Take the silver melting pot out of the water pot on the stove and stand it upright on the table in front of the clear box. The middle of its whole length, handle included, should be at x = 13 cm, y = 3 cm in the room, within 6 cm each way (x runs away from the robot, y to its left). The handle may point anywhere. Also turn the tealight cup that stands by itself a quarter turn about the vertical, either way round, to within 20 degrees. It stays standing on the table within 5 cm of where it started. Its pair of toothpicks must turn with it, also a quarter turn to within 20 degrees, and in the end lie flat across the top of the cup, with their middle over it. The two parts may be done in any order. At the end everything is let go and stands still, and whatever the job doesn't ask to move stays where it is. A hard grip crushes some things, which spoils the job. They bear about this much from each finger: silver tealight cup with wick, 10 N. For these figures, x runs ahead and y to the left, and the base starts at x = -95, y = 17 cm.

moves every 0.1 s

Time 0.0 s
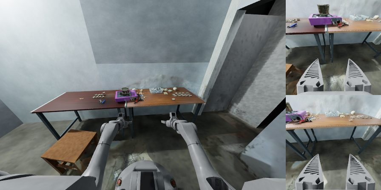C528 R565663410501565576600500499119e551602264 L451665410503566575600498498119e437602265 E500527

R506498496500501500500 L499494494501502501500 B500500499 E497501
R512495492500502500500 L497487489503503503500
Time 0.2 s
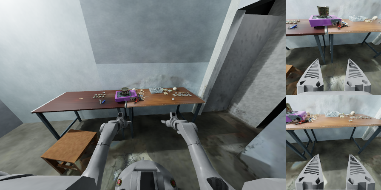C528 R566662409501565576600500498119e551602263 L451663410504565576600499496119e436602263 E500527

R527491481500505500489 L494476474506506506500
R538488473501506500489 L491466463508509508500
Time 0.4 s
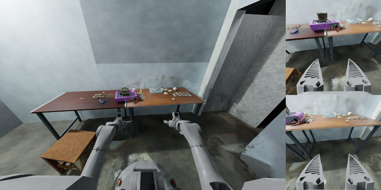C528 R572659406505565576600499494110e552603260 L450656405505561579600503491119e432603255 E500527

R542487469501507500486 L488462457509510510493
R543487467500507500492 L489459455509511510493
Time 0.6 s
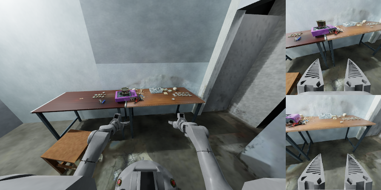C528 R581656399509564576599499489100e553604255 L448647397507556583598510484114e426602244 E500527

R543487467500507500487 L490459454509511510494
R543486467501507500491 L488458454510511511500
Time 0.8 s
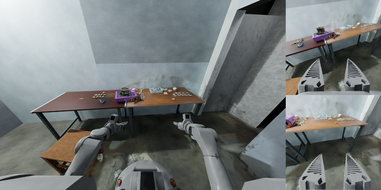C528 R591653393513563576599499484091e554604251 L445637388510550586596518478111e419598233 E500527

R542486467501508501486 L491459454509511511495
R541486467500508501491 L493460454509511510500
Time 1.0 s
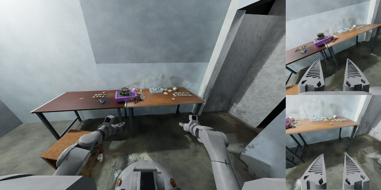C528 R601649386518563576597499478081e555605248 L443628380513544589592527473107e413592221 E500527

R540486468500507501487 L494459454509512510495
R541485469501507500491 L495460453509512510500
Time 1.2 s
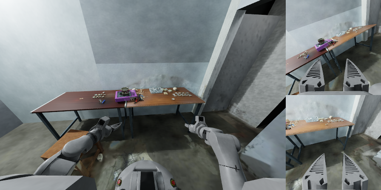C528 R610646380522562575596500472072e556605245 L440618372517538591588536469104e409584210 E500527

R536487472501506500489 L498465457508511508495
R531490474500505501493 L499471461506510507500
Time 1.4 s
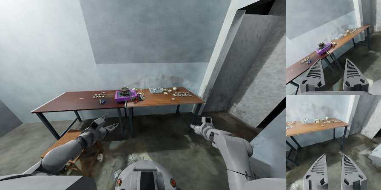C528 R617643375525562574595500468064e557605243 L438610364521533592583544465101e407576201 E500527

R521493482500504501495 L500481472504507505500
R512496489 L502489482502504502500
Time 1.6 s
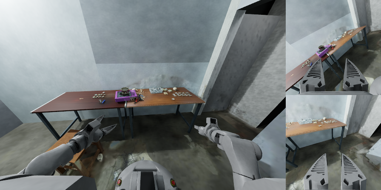C528 R621642371527562574594500466061e558605242 L438606359524532592580547463100e407570195 E500527

R504499495 L502495491
R500500497 L502499496
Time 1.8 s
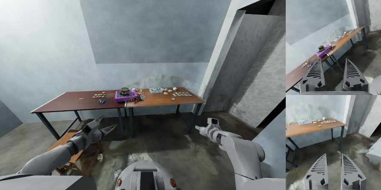C528 R622641371527562574594500465061e558605242 L438606358524531592580548463100e407569194 E500527

L502500499
hold
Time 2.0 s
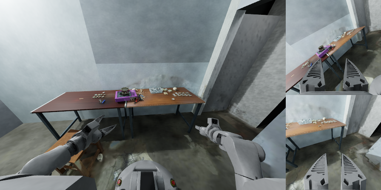C528 R622641371527562574594500465061e558605242 L438606358524531592580548463100e407569194 E500527

hold
B505500500
B510501500
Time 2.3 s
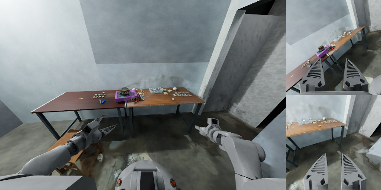C528 R622641370527562574594500466061e558605242 L438606358524531592580548463100e407569194 E500527

B515501499
B519501499
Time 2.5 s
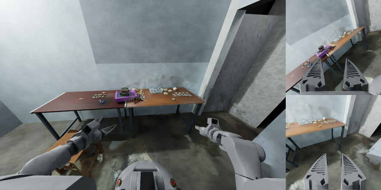C528 R622641370527562574594500466061e558605241 L439606358525531592580547462100e407569194 E500527

B521502500
B522502500
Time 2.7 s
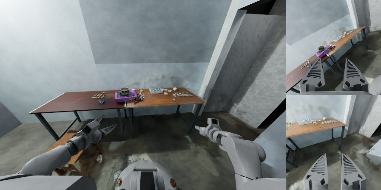C528 R622641370527562574594500466061e558605241 L439606358525531592580547462100e407569194 E500527

B522502500
B522503500
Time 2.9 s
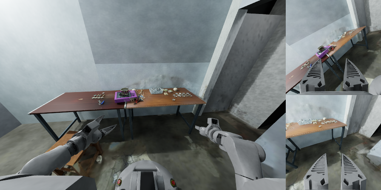C528 R622641370527562574594500466061e558605241 L439606358525531592580547462100e407569194 E500527

B522503500
B522503500
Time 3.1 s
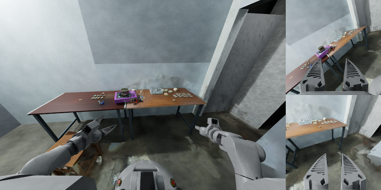C528 R622641370527562574594500466061e558605241 L439606358525531592580547462100e407569194 E500527

B522503500
B522503500
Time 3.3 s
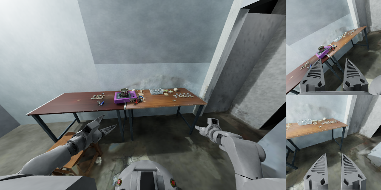C528 R622641370527562574594500466061e558605241 L439606358525531592580547462100e407569194 E500527

B522503500
B522503500
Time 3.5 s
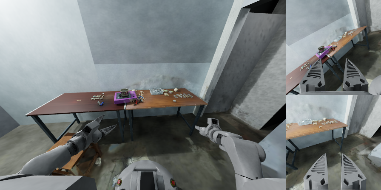C528 R622641370527562574594500466061e558605241 L439606358525531592580547462100e407569194 E500527

B522503500
B522503500
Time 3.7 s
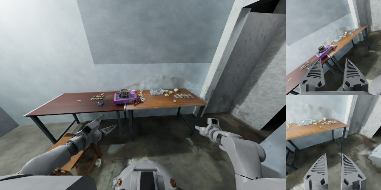C528 R622641370527562574594500466061e558605241 L439606358525531592580547462100e407569194 E500527

B522503500
B522503500
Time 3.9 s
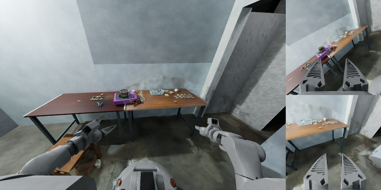C528 R622641370527562574594500466061e558605241 L439606358525531592580547462100e407569194 E500527

B522503500
B522503500
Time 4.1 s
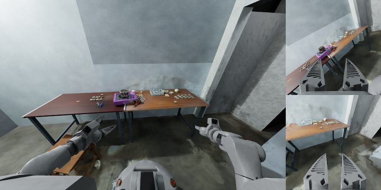C528 R622641370527562574594500466061e558605241 L439606358525531592580547462100e407569194 E500527

B522503500
B522503500
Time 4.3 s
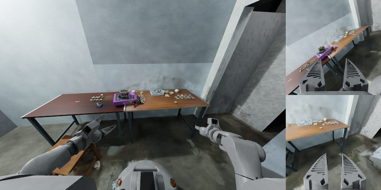C528 R622641370527562574594500466061e558605241 L439606358525531592580547462100e407569194 E500527

B522503500
B522503500
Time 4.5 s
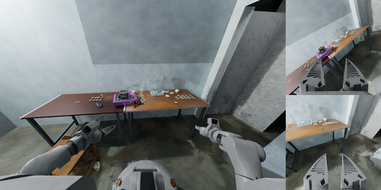C528 R622641370527562574594500466061e558605241 L439606358525531592580547462100e407569194 E500527

B522503500
B522503500
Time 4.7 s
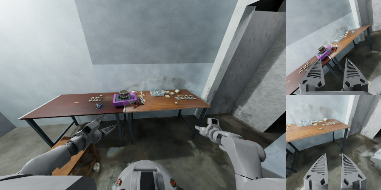C528 R622641370527562574594500466061e558605241 L439606358525531592580547462100e407569194 E500527

B522503500
B522503500
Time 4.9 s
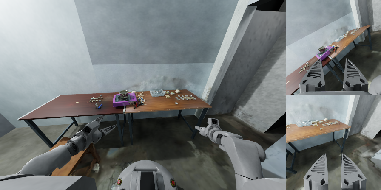C528 R622641370527562574594500466061e558605241 L439606358525531592580547462100e407569194 E500527

B522503500
B522503500
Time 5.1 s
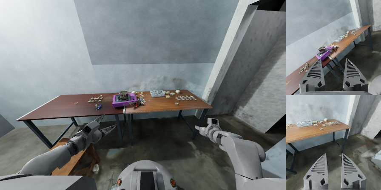C528 R622641370527562574594500466061e558605241 L439606358525531592580547462100e407569194 E500527

B522503500
B522503500
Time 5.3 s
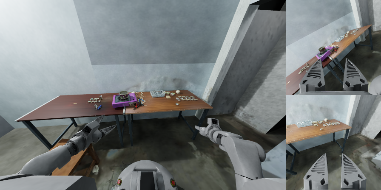C528 R622641370527562574594500466061e558605241 L439606358525531592580547462100e407569194 E500527

B522503500
B522503500
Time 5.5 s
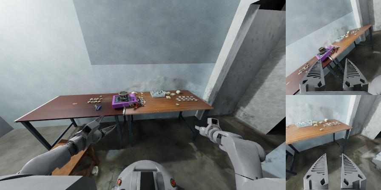C528 R622641370527562574594500466061e558605241 L439606358525531592580547462100e407569194 E500527

B522503500
B522503500
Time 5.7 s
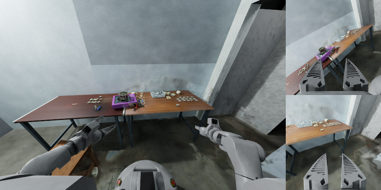C528 R622641370527562574594500466061e558605241 L439606358525531592580547462100e407569194 E500527

B522503500
B522503500
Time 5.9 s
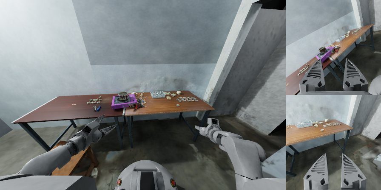C528 R622641370527562574594500466061e558605241 L439606358525531592580547462100e407569194 E500527

B522503500
B522503500
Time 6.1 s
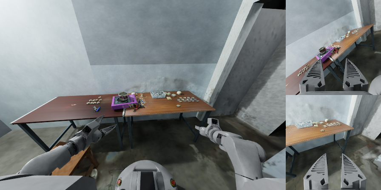C528 R622641370527562574594500466061e558605241 L439606358525531592580547462100e407569194 E500527

B522503500
B522503500
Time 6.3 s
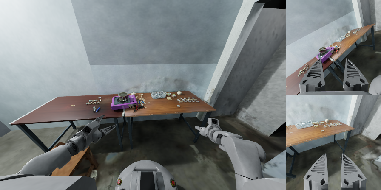C528 R622641370527562574594500466061e558605241 L439606358525531592580547462100e407569194 E500527

B522503500
B522503500
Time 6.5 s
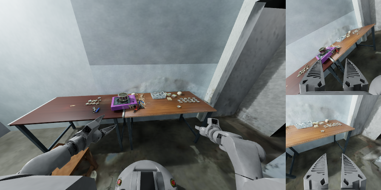C528 R622641370527562574594500466061e558605241 L439606358525531592580547462100e407569194 E500527

B522503500
B522503500
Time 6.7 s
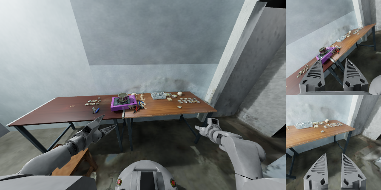C528 R622641370527562574594500466061e558605241 L439606358525531592580547462100e407569194 E500527

B522503500
B522503500
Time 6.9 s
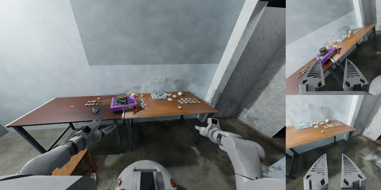C528 R622641370527562574594500466061e558605241 L439606358525531592580547462100e407569194 E500527

B522503500
B522503500
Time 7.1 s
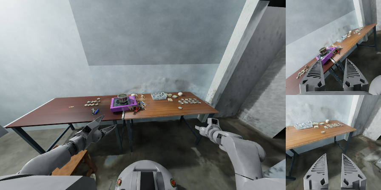C528 R622641370527562574594500466061e558605241 L439606358525531592580547462100e407569194 E500527

B522503500
B522503500
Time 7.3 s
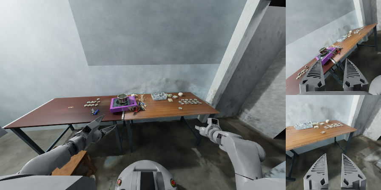C528 R622641370527562574594500466061e558605241 L439606358525531592580547462100e407569194 E500527

B522503500
B522503500
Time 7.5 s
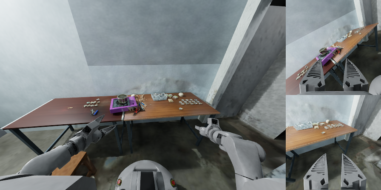C528 R622641370527562574594500466061e558605241 L439606358525531592580547462100e407569194 E500527

B522503500
B522503500
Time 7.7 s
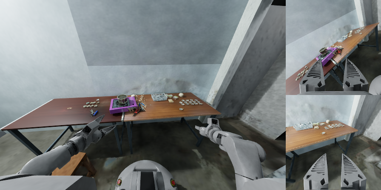C528 R622641370527562574594500466061e558605241 L439606358525531592580547462100e407569194 E500527

B522503500
B522503500
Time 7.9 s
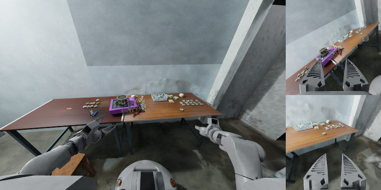C528 R622641370527562574594500466061e558605241 L439606358525531592580547462100e407569194 E500527

B522503500
B522503500
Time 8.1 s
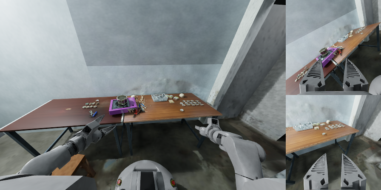C528 R622641370527562574594500466061e558605241 L439606358525531592580547462100e407569194 E500527

B522503500
B522503500
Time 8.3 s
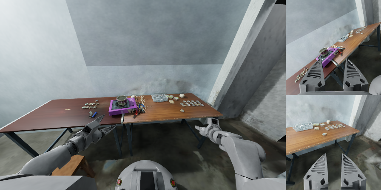C528 R622641370527562574594500466061e558605241 L439606358525531592580547462100e407569194 E500527

B522503500
B522503500
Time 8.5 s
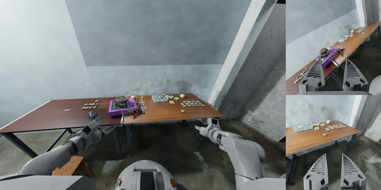C528 R622641370527562574594500466061e558605241 L439606358525531592580547462100e407569194 E500527

B522503500
B522503500
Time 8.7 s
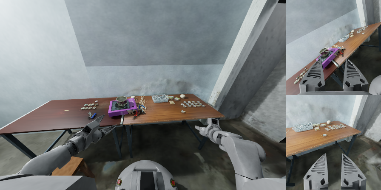C528 R622641370527562574594500466061e558605241 L439606358525531592580547462100e407569194 E500527

B522503500
B522503500
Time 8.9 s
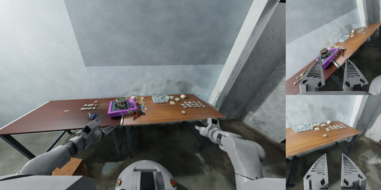C528 R622641370527562574594500466061e558605241 L439606358525531592580547462100e407569194 E500527

B522503500
B522503500
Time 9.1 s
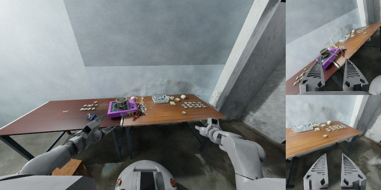C528 R622641370527562574594500466061e558605241 L439606358525531592580547462100e407569194 E500527

B522503500
B522503500
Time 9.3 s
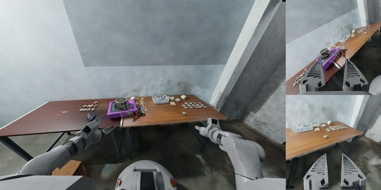C528 R622641370527562574594500466061e558605241 L439606358525531592580547462100e407569194 E500527

B522503500
B522503500
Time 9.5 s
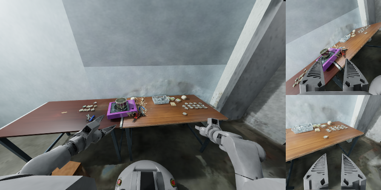C528 R622641370527562574594500466061e558605241 L439606358525531592580547462100e407569194 E500527

B522503500
B522503500
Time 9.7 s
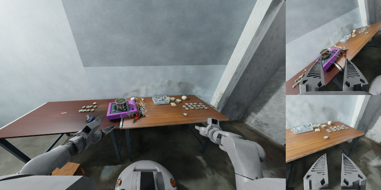C528 R622641370527562574594500466061e558605241 L439606358525531592580547462100e407569194 E500527

B522503499
B522503499
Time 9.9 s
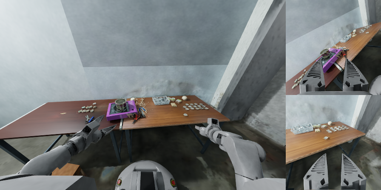C528 R622641370527562574594500466061e558605241 L439606358525531592580547462100e407569194 E500527

B522503500
B522503500
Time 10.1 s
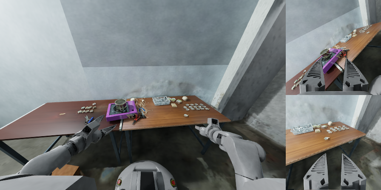C528 R622641370527562574594500466061e558605241 L439606358525531592580547462100e407569194 E500527

B522503500
B522503500
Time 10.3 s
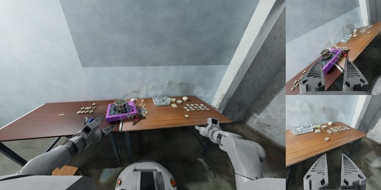C528 R622641370527562574594500466061e558605241 L439606358525531592580547462100e407569194 E500527

B522503500
B522503500
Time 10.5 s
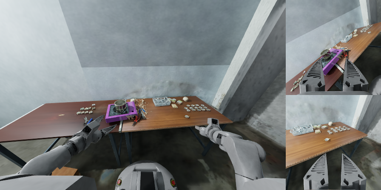C528 R622641370527562574594500466061e558605241 L439606358525531592580547462100e407569194 E500527

B522503500
B522503500
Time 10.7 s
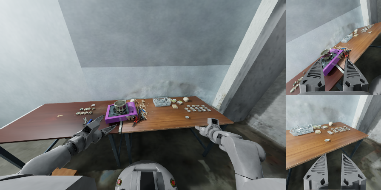C528 R622641370527562574594500466061e558605241 L439606358525531592580547462100e407569194 E500527

B522503500
B522503500
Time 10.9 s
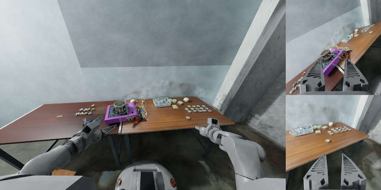C528 R622641370527562574594500466061e558605241 L439606358525531592580547462100e407569194 E500527

B522503500
B522503500
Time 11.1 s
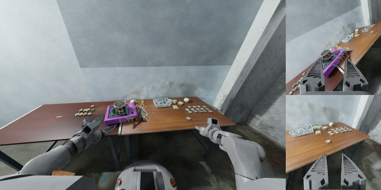C528 R622641370527562574594500466061e558605241 L439606358525531592580547462100e407569194 E500527

B522503500
B522503500
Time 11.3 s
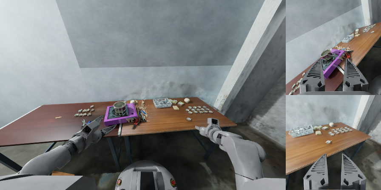C528 R622641370527562574594500466061e558605241 L439606358525531592580547462100e407569194 E500527

B522503500
B522503500
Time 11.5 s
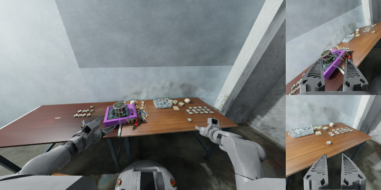C528 R622641370527562574594500466061e558605241 L439606358525531592580547462100e407569194 E500527

B522503500
B522503500
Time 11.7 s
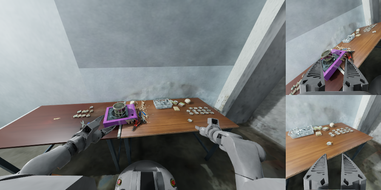C528 R622641370527562574594500466061e558605241 L439606358525531592580547462100e407569194 E500527

B522503500
B522503500
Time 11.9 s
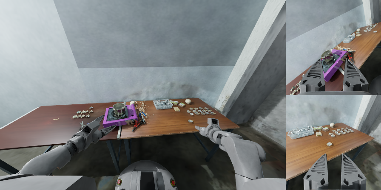C528 R622641370527562574594500466061e558605241 L439606358525531592580547462100e407569194 E500527

B522503500
B522503500
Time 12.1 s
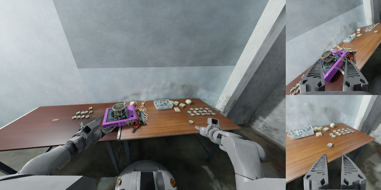C528 R622641370527562574594500466061e558605241 L439606358525531592580547462100e407569194 E500527

B522503500
B517503500
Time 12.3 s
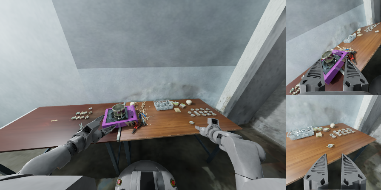C528 R622641370527562574594500466061e558605241 L439606358525531592580547462100e407569194 E500527

B513503500
B508502500
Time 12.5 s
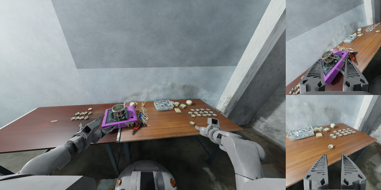C528 R622641370527562574594500466061e558605241 L439606358525531592580547462100e407569194 E500527

B505502500
hold
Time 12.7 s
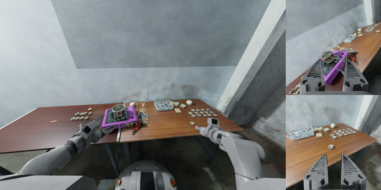C528 R622641370527562574594500466061e558605241 L439606358525531592580547462100e407569194 E500527

hold
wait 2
L499503503503501505493
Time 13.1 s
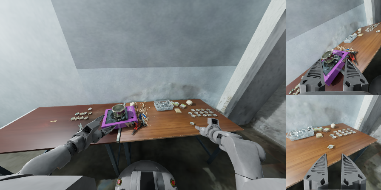C528 R622641370527562574594500466061e558605241 L439606358525531592579549463098e407569194 E500527

L499506506505502509493
L499513513510504518481
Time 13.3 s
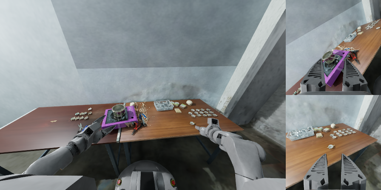C528 R622641370527562574594500466061e558605241 L438608359524529593574557464088e406569196 E500527

L499516520515506526485
L500518523517508530477
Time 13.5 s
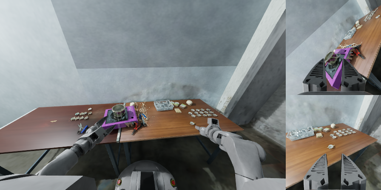C528 R622641370527562574594500466061e558605241 L438612363523522595559575468072e403571200 E500527

L500518525518508531484
L500518527518508531478
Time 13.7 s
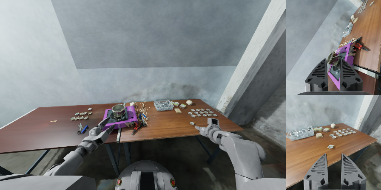C528 R622641370527562574594500466061e558605241 L438616368524515596538589476055e400574207 E500527

L500516528518508531486
L502510527514505526494
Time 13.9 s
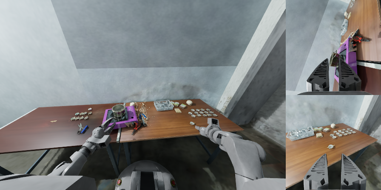C528 R622641370527562574594500466061e558605241 L439620373526509596518597486044e398577214 E500527

L503505526510502522500
L500499520507501515500
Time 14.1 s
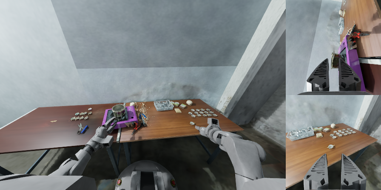C528 R622641370527562574594500466061e558605241 L441622377527507596504600491044e398579219 E500527

L498497514505500509500
L499498508503500505500
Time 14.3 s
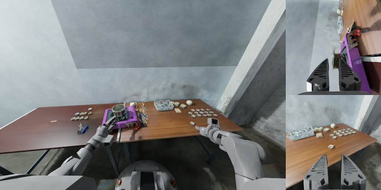C528 R622641370527562574594500466061e558605241 L441622379527506596499600494044e397580221 E500527

L498498504
L498497502
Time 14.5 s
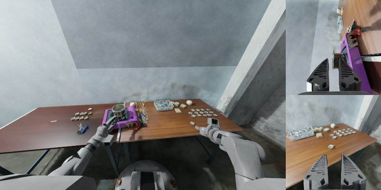C528 R622641370527562574594500466061e558605241 L440622379527506596498600494044e397580221 E500527

L498498502
L498498502
L498497502
L499498501
hold
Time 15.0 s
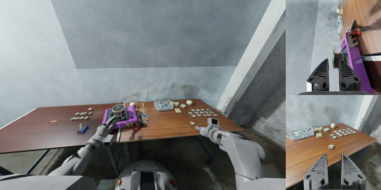C528 R622641370527562574594500466061e558605241 L440622379527506596498600495044e397580222 E500527

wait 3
L502500510
L505501519
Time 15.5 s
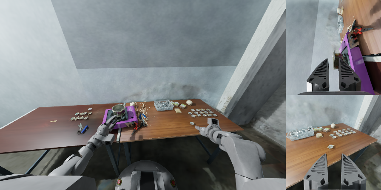C528 R622641370527562574594500466061e558605241 L441621382527505596498600495044e398581224 E500527

L508501534500500500494
L510501545500499500494
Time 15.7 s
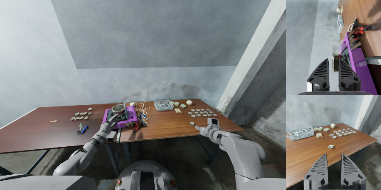C528 R622641370527562574594500466061e558605241 L444623389527506596498600494040e398584230 E500527

L507498542501499500487
L505496533501500500490
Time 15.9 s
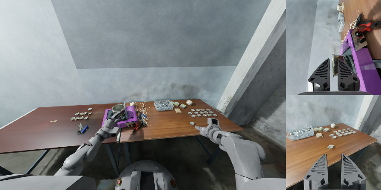C528 R622641370527562574594500466061e558605241 L445622396527506596498600495030e400586236 E500527

L504498522500500500491
L504499515500500500495
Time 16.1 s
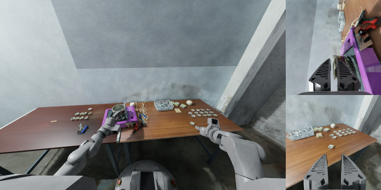C528 R622641370527562574594500466061e558605241 L446622400527505596498600495025e400587240 E500527

L502501507500500500474
L500501503500500499476
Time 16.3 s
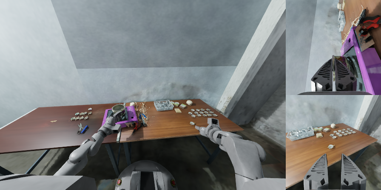C528 R622641370527562574594500466061e558605241 L446622402526505596497600495006e401588241 E500527

L501501500500500499494
L502500499500500500495
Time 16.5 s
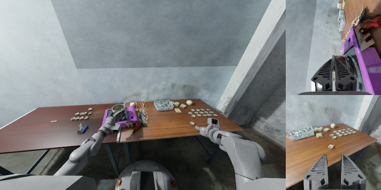C528 R622641370527562574594500466061e558605241 L446622402526505596498600495005e401588241 E500527

L502500499500500500495
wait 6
L500496500
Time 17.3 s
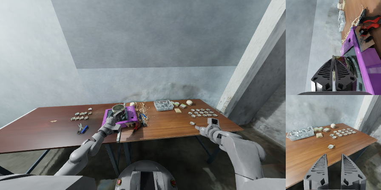C528 R622641370527562574594500466061e558605241 L446622401526505596498600495005e401588241 E500527

L500491500
L499477500
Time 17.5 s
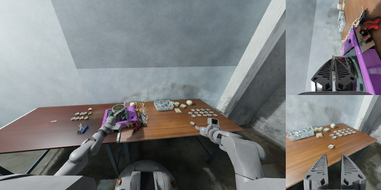C528 R622641370527562574594500466061e558605241 L447620401527506596497600494005e401588240 E500527

L498464501
L499455500
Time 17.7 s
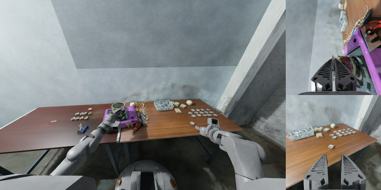C528 R622641370527562574594500466061e558605241 L446612402526506596497600495005e399586239 E500527

L500451500
L500462500
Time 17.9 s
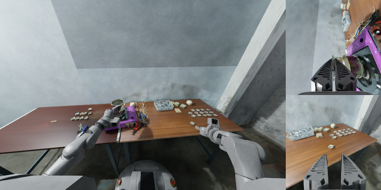C528 R622641370527562574594500466061e558605241 L446603402526506596497600495005e398585238 E500527

L500474500
L499488500
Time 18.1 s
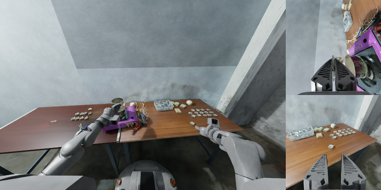C528 R622641370527562574594500466061e558605241 L447600401526506596497600495005e397584238 E500527

L499494500
L499498500
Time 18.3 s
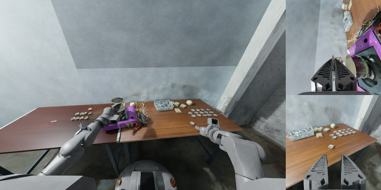C528 R622641370527562574594500466061e558605241 L447599401526506596497600495005e397584237 E500527

L498498500
L498498500
L499497501
L499498501
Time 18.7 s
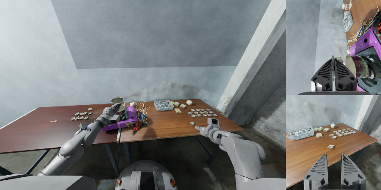C528 R622641370527562574594500466061e558605241 L447599401526506596497600495005e397584237 E500527

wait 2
L505499501
L511499501500501500495
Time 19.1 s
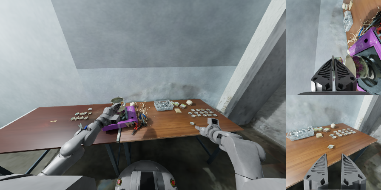C528 R622641370527562574594500466061e558605241 L447599401526506596498600495005e397584238 E500527

L526498502500503500495
L536497503500503500495
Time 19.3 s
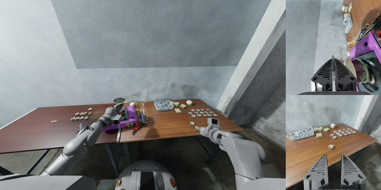C528 R622641370527562574594500466061e558605241 L454600401529506596498600494005e398585239 E500527

L549496504501504500495
L557495505501505500495
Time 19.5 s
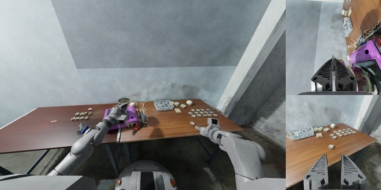C528 R622641370527562574594500466061e558605241 L465600402532507594498600494005e401588243 E500527

L562498506501506500495
L562499507501505500495
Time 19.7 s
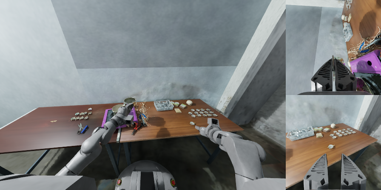C528 R622641370527562574594500466061e558605241 L479601402536507593498600494005e405591247 E500527

L561506508501505500495
L560510508501505500495
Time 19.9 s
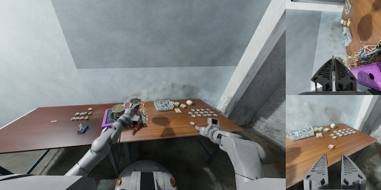C528 R622641370527562574594500466061e558605241 L492604402540507591497600494005e410594252 E500527

L559515508501505500495
L559518508502505500495
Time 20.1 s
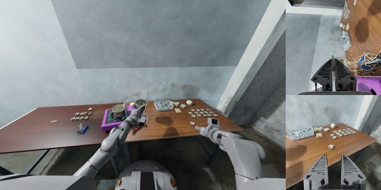C528 R622641370527562574594500466061e558605241 L504608403544507590497600494005e415597257 E500527

L559520508501504500495
L559521508501504500495
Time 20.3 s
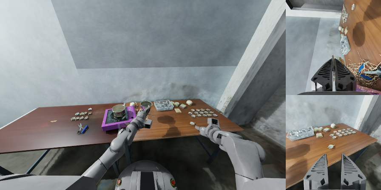C528 R622641370527562574594500466061e558605241 L517614404547507588497600494005e422599262 E500527

L560519508501505500495
L560520508501505500495
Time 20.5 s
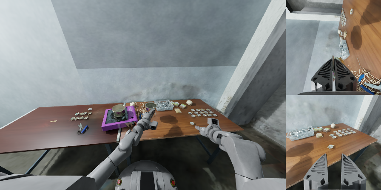C528 R622641370527562574594500466061e558605241 L529619405550507586496600494005e429600268 E500527

L561519507501505500495
L562520507501505500495
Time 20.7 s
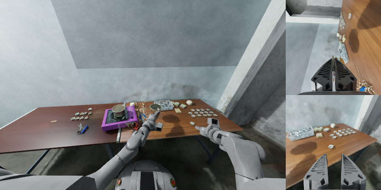C528 R622641370527562574594500466061e558605241 L541625405553507584496600494005e436599274 E500527

L560522507501506500495
L558525507501506500495
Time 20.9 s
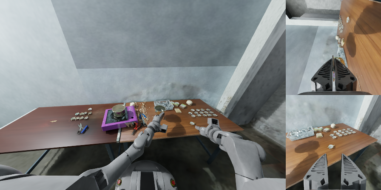C528 R622641370527562574594500466061e558605241 L552631406556507583496600495005e444598280 E500527

L539529504501504500495
L521531502
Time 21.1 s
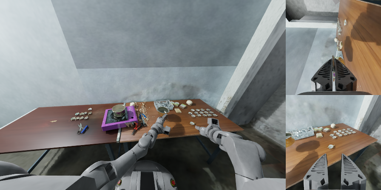C528 R622641370527562574594500466061e558605241 L558638407558506581496600495005e451595285 E500527

L509529501
L508523499
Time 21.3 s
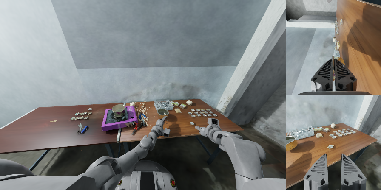C528 R622641370527562574594500466061e558605241 L559644407557507582495600495005e456593288 E500527

L507514499
L506509499
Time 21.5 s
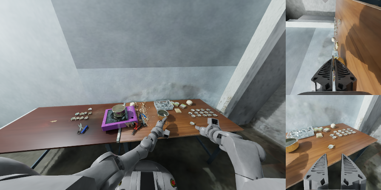C528 R622641370527562574594500466061e558605241 L559647407557507582495600495005e459591291 E500527

L506505499
L506504498
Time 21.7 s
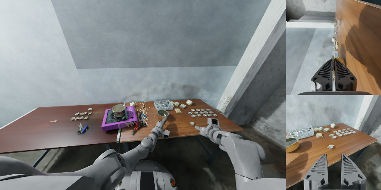C528 R622641370527562574594500466061e558605241 L559648408558506582496600496005e460589292 E500527

L505503498
L504502497
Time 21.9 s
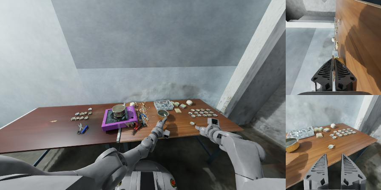C528 R622641370527562574594500466061e558605241 L559648408558505582496600496005e461589293 E500527

L504502497
L504502497
L504502497
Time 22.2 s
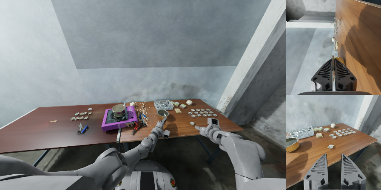C528 R622641370527562574594500466061e558605241 L559648408558506582496600496005e461589293 E500527

L504502497
L503501498
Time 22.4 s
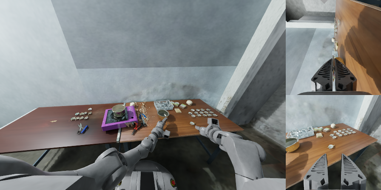C528 R622641370527562574594500466061e558605241 L560648407558506581496600496005e461589293 E500527

L502500499
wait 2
L501500499500500500531
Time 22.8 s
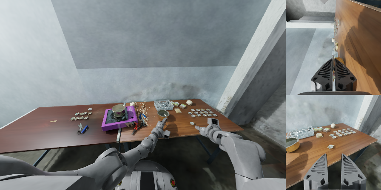C528 R622641370527562574594500466061e558605241 L560648407558506581496600496010e461589293 E500527

L501500500500500500531
L500500500500500500521
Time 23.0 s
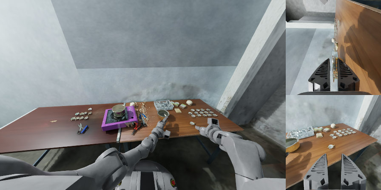C528 R622641370527562574594500466061e558605241 L561648407558506581496600496033e462589293 E500527

hold
hold
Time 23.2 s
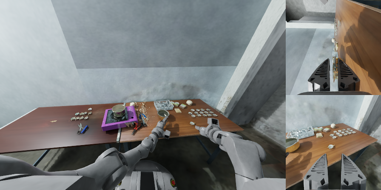C528 R622641370527562574594500466061e558605241 L561648407558506581496600496034e461589293 E500527

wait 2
L496501495
L493501491
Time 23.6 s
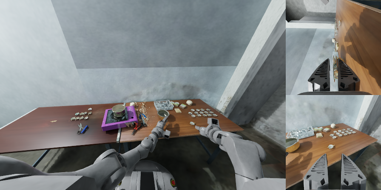C528 R622641370527562574594500466061e558605241 L560647406559505581497600496034e459590291 E500527

L485504479
L478504471
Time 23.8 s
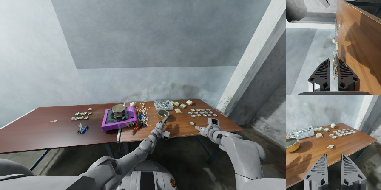C528 R622641370527562574594500466061e558605241 L557647402559505581497600496034e454594286 E500527

L474506465
L473507464
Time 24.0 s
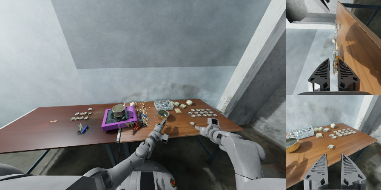C528 R622641370527562574594500466061e558605241 L553647396559505581497600496034e446598278 E500527

L472502463
L472496463
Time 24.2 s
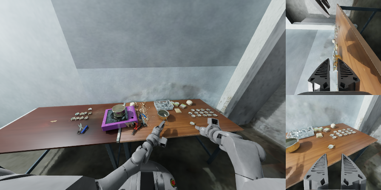C528 R622641370527562574594500466061e558605241 L548646388559505581497600496034e440601271 E500527

L475485468
L479476473
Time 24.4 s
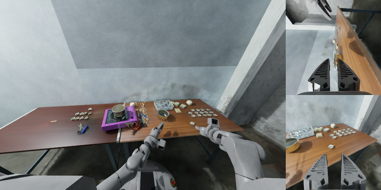C528 R622641370527562574594500466061e558605241 L544642383559506581497600495034e433602264 E500527

L485480482
L490488488
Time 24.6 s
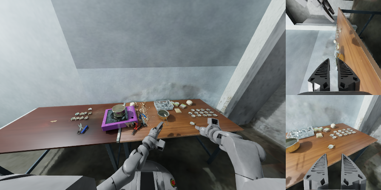C528 R622641370527562574594500466061e558605241 L542638379559506581497600495034e429602260 E500527

L493495495
L496499499
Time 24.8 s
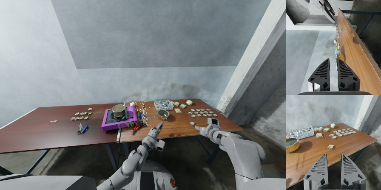C528 R622641370527562574594500466061e558605241 L541637378559506581497600495034e428601259 E500527

L497501501
L497501501
L497501501
L497501501
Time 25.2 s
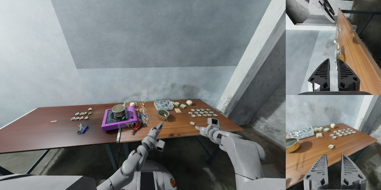C528 R622641370527562574594500466061e558605241 L541637378559506581497600495034e428601258 E500527

L498501501
hold
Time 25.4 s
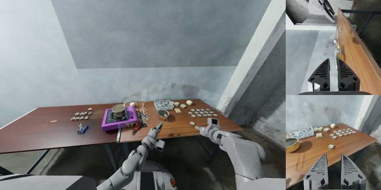C528 R622641370527562574594500466061e558605242 L540637378559506581496600496034e428601258 E500527

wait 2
R501502505500504500500
R502504510499508501500
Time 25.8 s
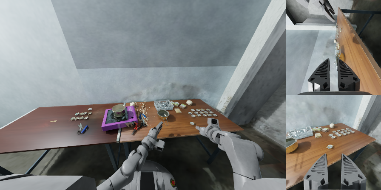C528 R623642371530562572592500462061e555604244 L540637378559506581496600496034e428601258 E500527

R501508524498516503500
R502510534498523504500
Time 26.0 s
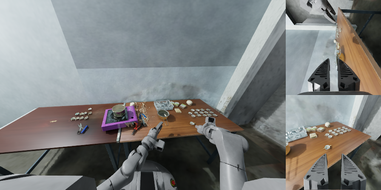C528 R625645374539565566586499449061e548603254 L540637378559506581496600496034e428601258 E500527

R496510542498525505500
R495509545498526505500
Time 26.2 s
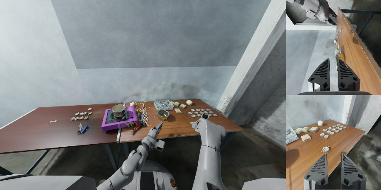C528 R626649381549567555575499433061e539597269 L540637378559506581496600496034e428601258 E500527

R495508548499526505500e472459573
R494507549499526505500e489455571
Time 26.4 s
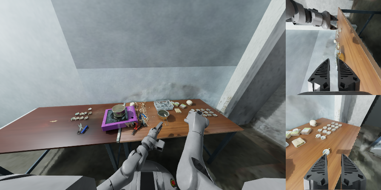C528 R627652388557570543560499420061e534589283 L540637378559506581496600496034e428601258 E500527

R498505543499524504500
R496501542500521504500
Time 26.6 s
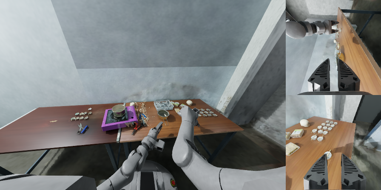C528 R627655394562572530545499411061e535580296 L540637378559506581496600496034e428601258 E500527

R495497533501514503500
R497493525502508501500
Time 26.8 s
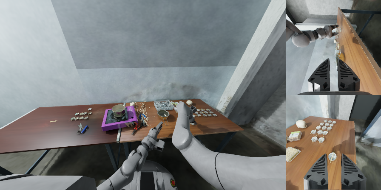C528 R626655400563573526537500407061e537573304 L540637378559506581496600496034e428601258 E500527

R501495511501504500500
R501496505
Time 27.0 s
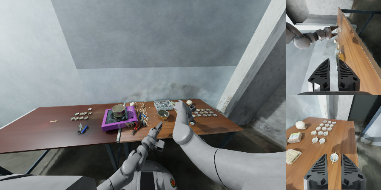C528 R626654402564573525536500407061e538571306 L540637378559506581496600496034e428601258 E500527

R501498502
hold
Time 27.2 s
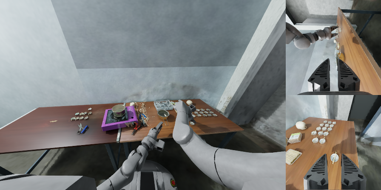C528 R626654402564573525536500407061e538571307 L540637379559506581496600496034e428601258 E500527

hold
R501498500
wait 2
R502501501
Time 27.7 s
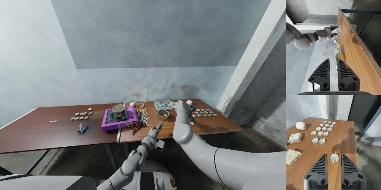C528 R626654402564573524535501406061e538571307 L540637378559506581496600496034e428601258 E500527

R503504500
R502505500
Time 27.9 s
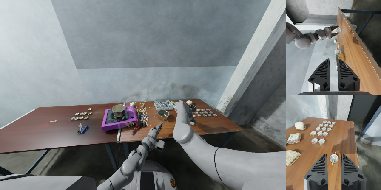C528 R627655402564573524535500406061e539571307 L540637379559506581496600496034e428601258 E500527

R501504501
R501504501
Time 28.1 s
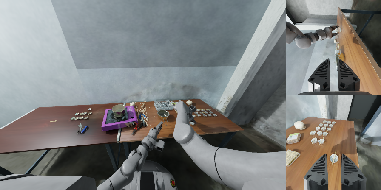C528 R627656402564573524535500406061e539571307 L540637379559506581496600496034e428601258 E500527

R502505501
R502505501
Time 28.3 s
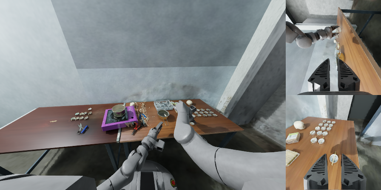C528 R628657402564573524535500406061e540571307 L540637379559506581496600496034e428601258 E500527

R501503501
R501504502500500500495
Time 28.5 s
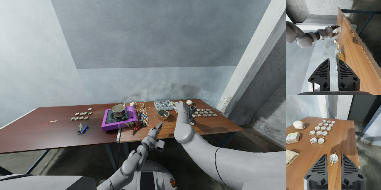C528 R628657402564573524535500406060e540571307 L540637379558506581496600496034e428601258 E500527

R501505502500500500495
R501505502
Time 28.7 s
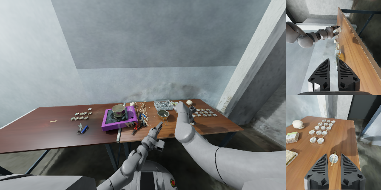C528 R629658402564573524535500406056e541571308 L540637379559506581496600496034e428601258 E500527

R500503501
R500504501500499500495
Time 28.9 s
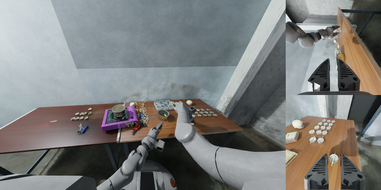C528 R629659402564573524535500406055e541571308 L540637379558506581496600496034e428601258 E500527

R500505501500499500495
R500506500
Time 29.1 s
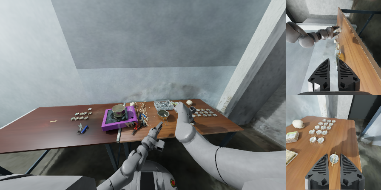C528 R629659402564573524535500406051e542571308 L540637379558506581496600496034e428601258 E500527

R500506500
R500506500
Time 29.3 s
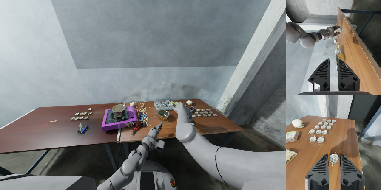C528 R629660402564573524535500406051e542571308 L540637379558506581496600496034e428601258 E500527

R499504500
R499502500
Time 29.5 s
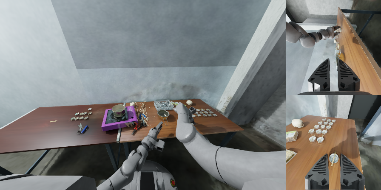C528 R629661402564573524535500406051e542571308 L540637379558506581496600496034e428601258 E500527

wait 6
R500501500500500500485
R500500500500500500485
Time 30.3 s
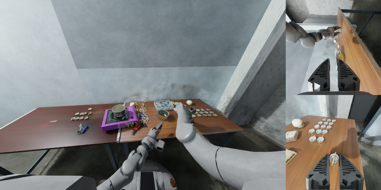C528 R629661402564573524535500406039e542571308 L540637379558506581496600496034e428601258 E500527

R500500500500500500494
hold
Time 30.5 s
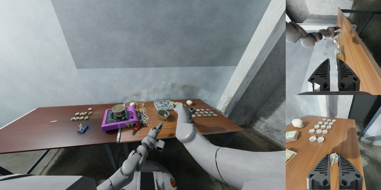C528 R629661402564573524535500406035e542571308 L540637379558506581496600496034e428601258 E500527

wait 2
R500499500500499500500
R500498500500497500500
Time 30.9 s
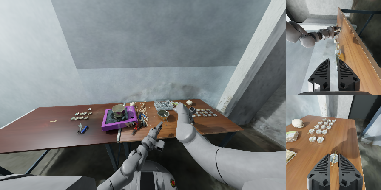C528 R629661402564573525536500407035e542572307 L540637379558506581496600496034e428601258 E500527

R499498500500494500500
R498498500500491500500
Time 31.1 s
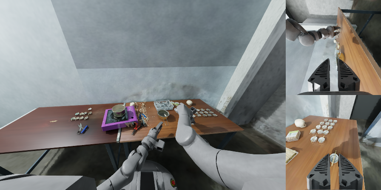C528 R629660403562573528541501409035e541574305 L540637379558506581496600496034e428601258 E500527

R499500499500487500500
R500501498499484500500
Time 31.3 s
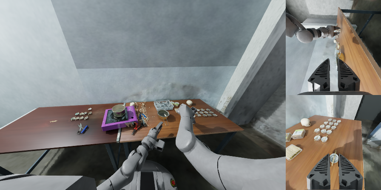C528 R628660404558573535550502413035e540578301 L540637379558506581496600496034e428601258 E500527

R501502496499483499500
R503502495499482499500e521532471
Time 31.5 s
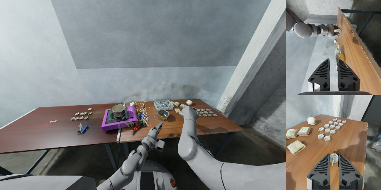C528 R627659405553573543561503421035e542583296 L540637379558506581496600496034e428601258 E500527

R503503494499481499500e529533470
R510503491498481498500
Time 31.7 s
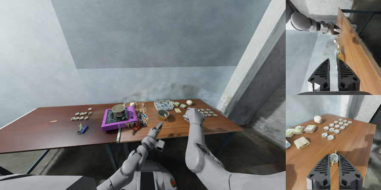C528 R627660404547573550572502430035e548589291 L540637379558506581496600496034e428601258 E500527

R507502493498481498500
R505500495499481499500
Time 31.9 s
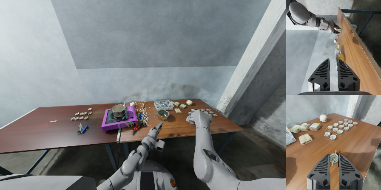C528 R627660404539573556581502441035e555593286 L540637379558506581496600496034e428601258 E500527

R505501495499481499500
R506500495499481498500
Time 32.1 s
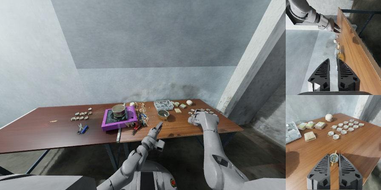C528 R627660404531573561588502453035e563596282 L540637379558506581496600496034e428601258 E500527

R506500496499481498500
R506500496499481498500
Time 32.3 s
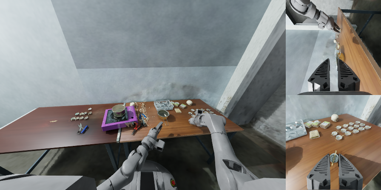C528 R626660404522573565594502466035e571597278 L540637379558506581496600496034e428601258 E500527

R506501495499481498500
R507501496499481498500
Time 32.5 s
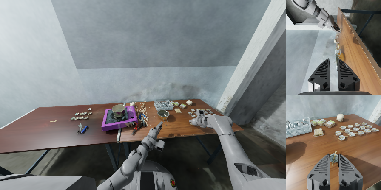C528 R626660404512573567598502480035e581597274 L540637379558506581496600496034e428601258 E500527

R507500497499481498500
R507500498500481498500
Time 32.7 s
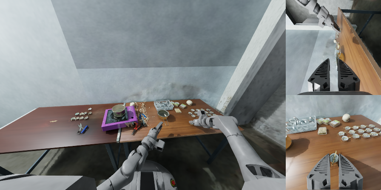C528 R626660404503573568600502494035e589595272 L540637379558506581496600496034e428601258 E500527

R507500498500481499500
R507500497500481499500
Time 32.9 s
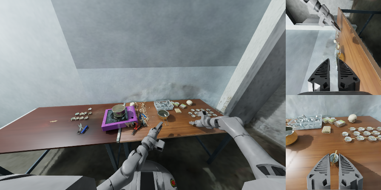C528 R626661403493573568600502509036e596591271 L540637379558506581496600496034e428601258 E500527

R507498499500483498500
R507498500500484498500
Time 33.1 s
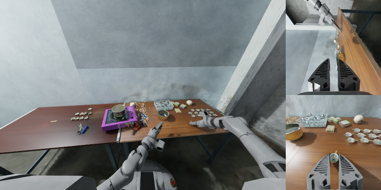C528 R626661403484573566598502521036e600588272 L540637379558506581496600496034e428601258 E500527

R506499501500487498500
R507499502500490499500
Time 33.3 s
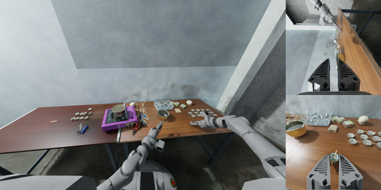C528 R626662403479573565595502530036e603585274 L540637379558506581496600496034e428601258 E500527

R504499502500493499500
R504499502500496499500
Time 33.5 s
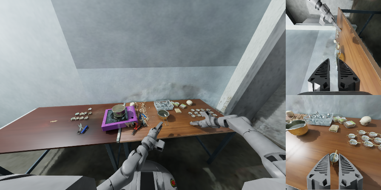C528 R627662403476573564594501534036e603584276 L540637379558506581496600496034e428601258 E500527

R501500502
R501499501
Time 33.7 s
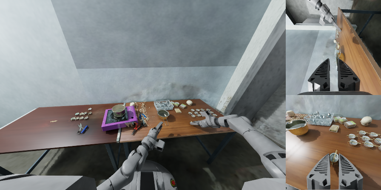C528 R627662403476573564594501535036e604583277 L540637379558506581496600496034e428601258 E500527

hold
hold
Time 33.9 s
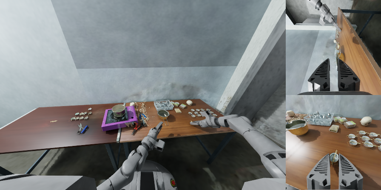C528 R627662403476573564594501535036e604583277 L540637379558506581496600496034e428601258 E500527

R500500501500499499518
R500500500500500499518
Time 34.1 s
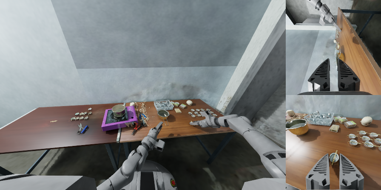C528 R627662403476573563594501535047e604583277 L540637379558506581496600496034e428601258 E500527

R500499501500500500510
hold
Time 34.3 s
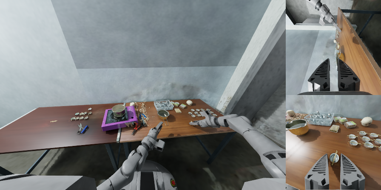C528 R627661403476573563594501535052e604583277 L540637379558506581496600496034e428601258 E500527

hold
hold
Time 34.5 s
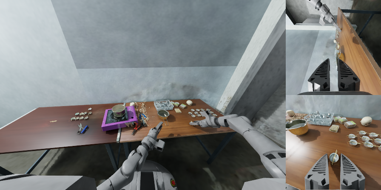C528 R627662403476573563594501535052e604583277 L540637379558506581496600496034e428601258 E500527

hold
R500496500
R500492499
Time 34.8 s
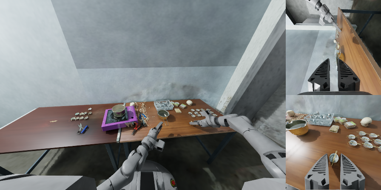C528 R627660403476573564594500535052e604583277 L540637379558506581496600496034e428601258 E500527

R501484497
R502479495
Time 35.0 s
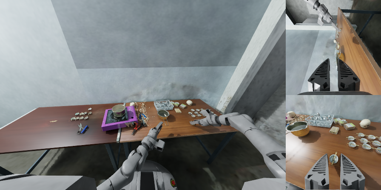C528 R627656403476573564594500535052e605583276 L540637379558506581496600496034e428601258 E500527

R504471488
R506465481
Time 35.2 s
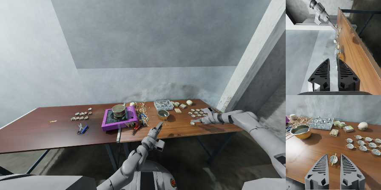C528 R628649401476573564594500535052e608582273 L540637379558506581496600496034e428601258 E500527

R506476482
R503488486
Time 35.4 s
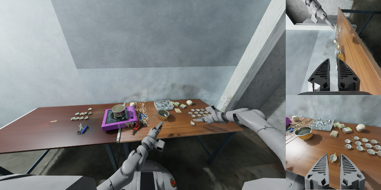C528 R630644398476573564594500535052e611581270 L540637379558506581496600496034e428601258 E500527

R501495492
R500499496
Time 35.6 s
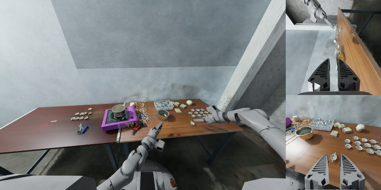C528 R630644397476573564594500535052e611580268 L540637379558506581496600496034e428601258 E500527

R499501498
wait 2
B497499500
B492498500
B487496500
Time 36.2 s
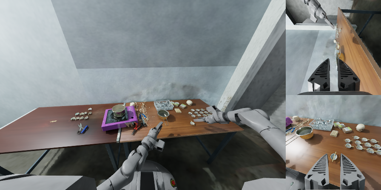C528 R630644397476573563594500535052e611580268 L540637379558506581496600496034e428601258 E500527

B483495500
B481493500
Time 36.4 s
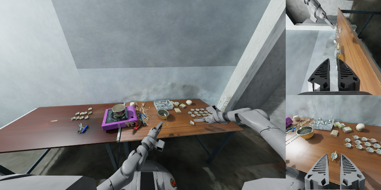C528 R630644397476573563594500535052e611580268 L540637379558506581496600496034e428601258 E500527

B480492500
B484494500
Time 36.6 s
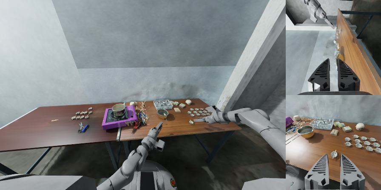C528 R630644397476573563594501535052e611580268 L540637379558506581496600496034e428601258 E500527

B488495500
B493497500
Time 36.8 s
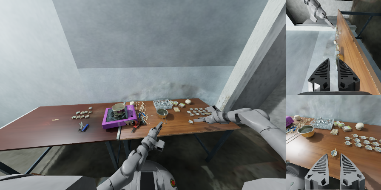C528 R630644397476573563594501535052e611580268 L540637379558506581496600496034e428601258 E500527

hold
hold
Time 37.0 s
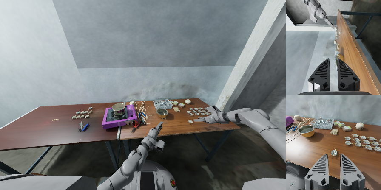C528 R630644397476573563594501535052e611580268 L540637379558506581496600496034e428601258 E500527

hold
hold
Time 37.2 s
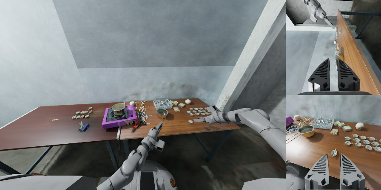C528 R630644397476573563594501535052e611580268 L540637379558506581496600496034e428601258 E500527

hold
hold
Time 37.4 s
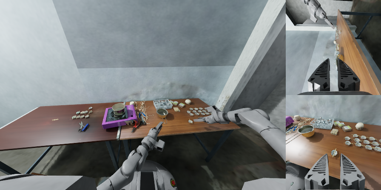C528 R630644397476573563594501535052e611580268 L540637379558506581496600496034e428601258 E500527

hold
hold
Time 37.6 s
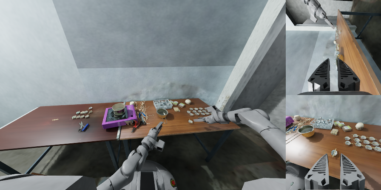C528 R630644397476573563594501535052e611580268 L540637379558506581496600496034e428601258 E500527

hold
hold
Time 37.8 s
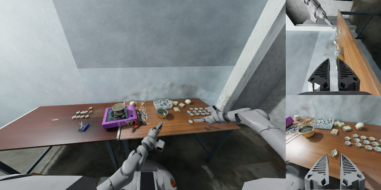C528 R630644397476573563594501535052e611580268 L540637379558506581496600496034e428601258 E500527

hold
hold
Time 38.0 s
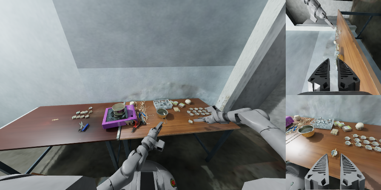C528 R630644397476573563594501535052e611580268 L540637379558506581496600496034e428601258 E500527

done
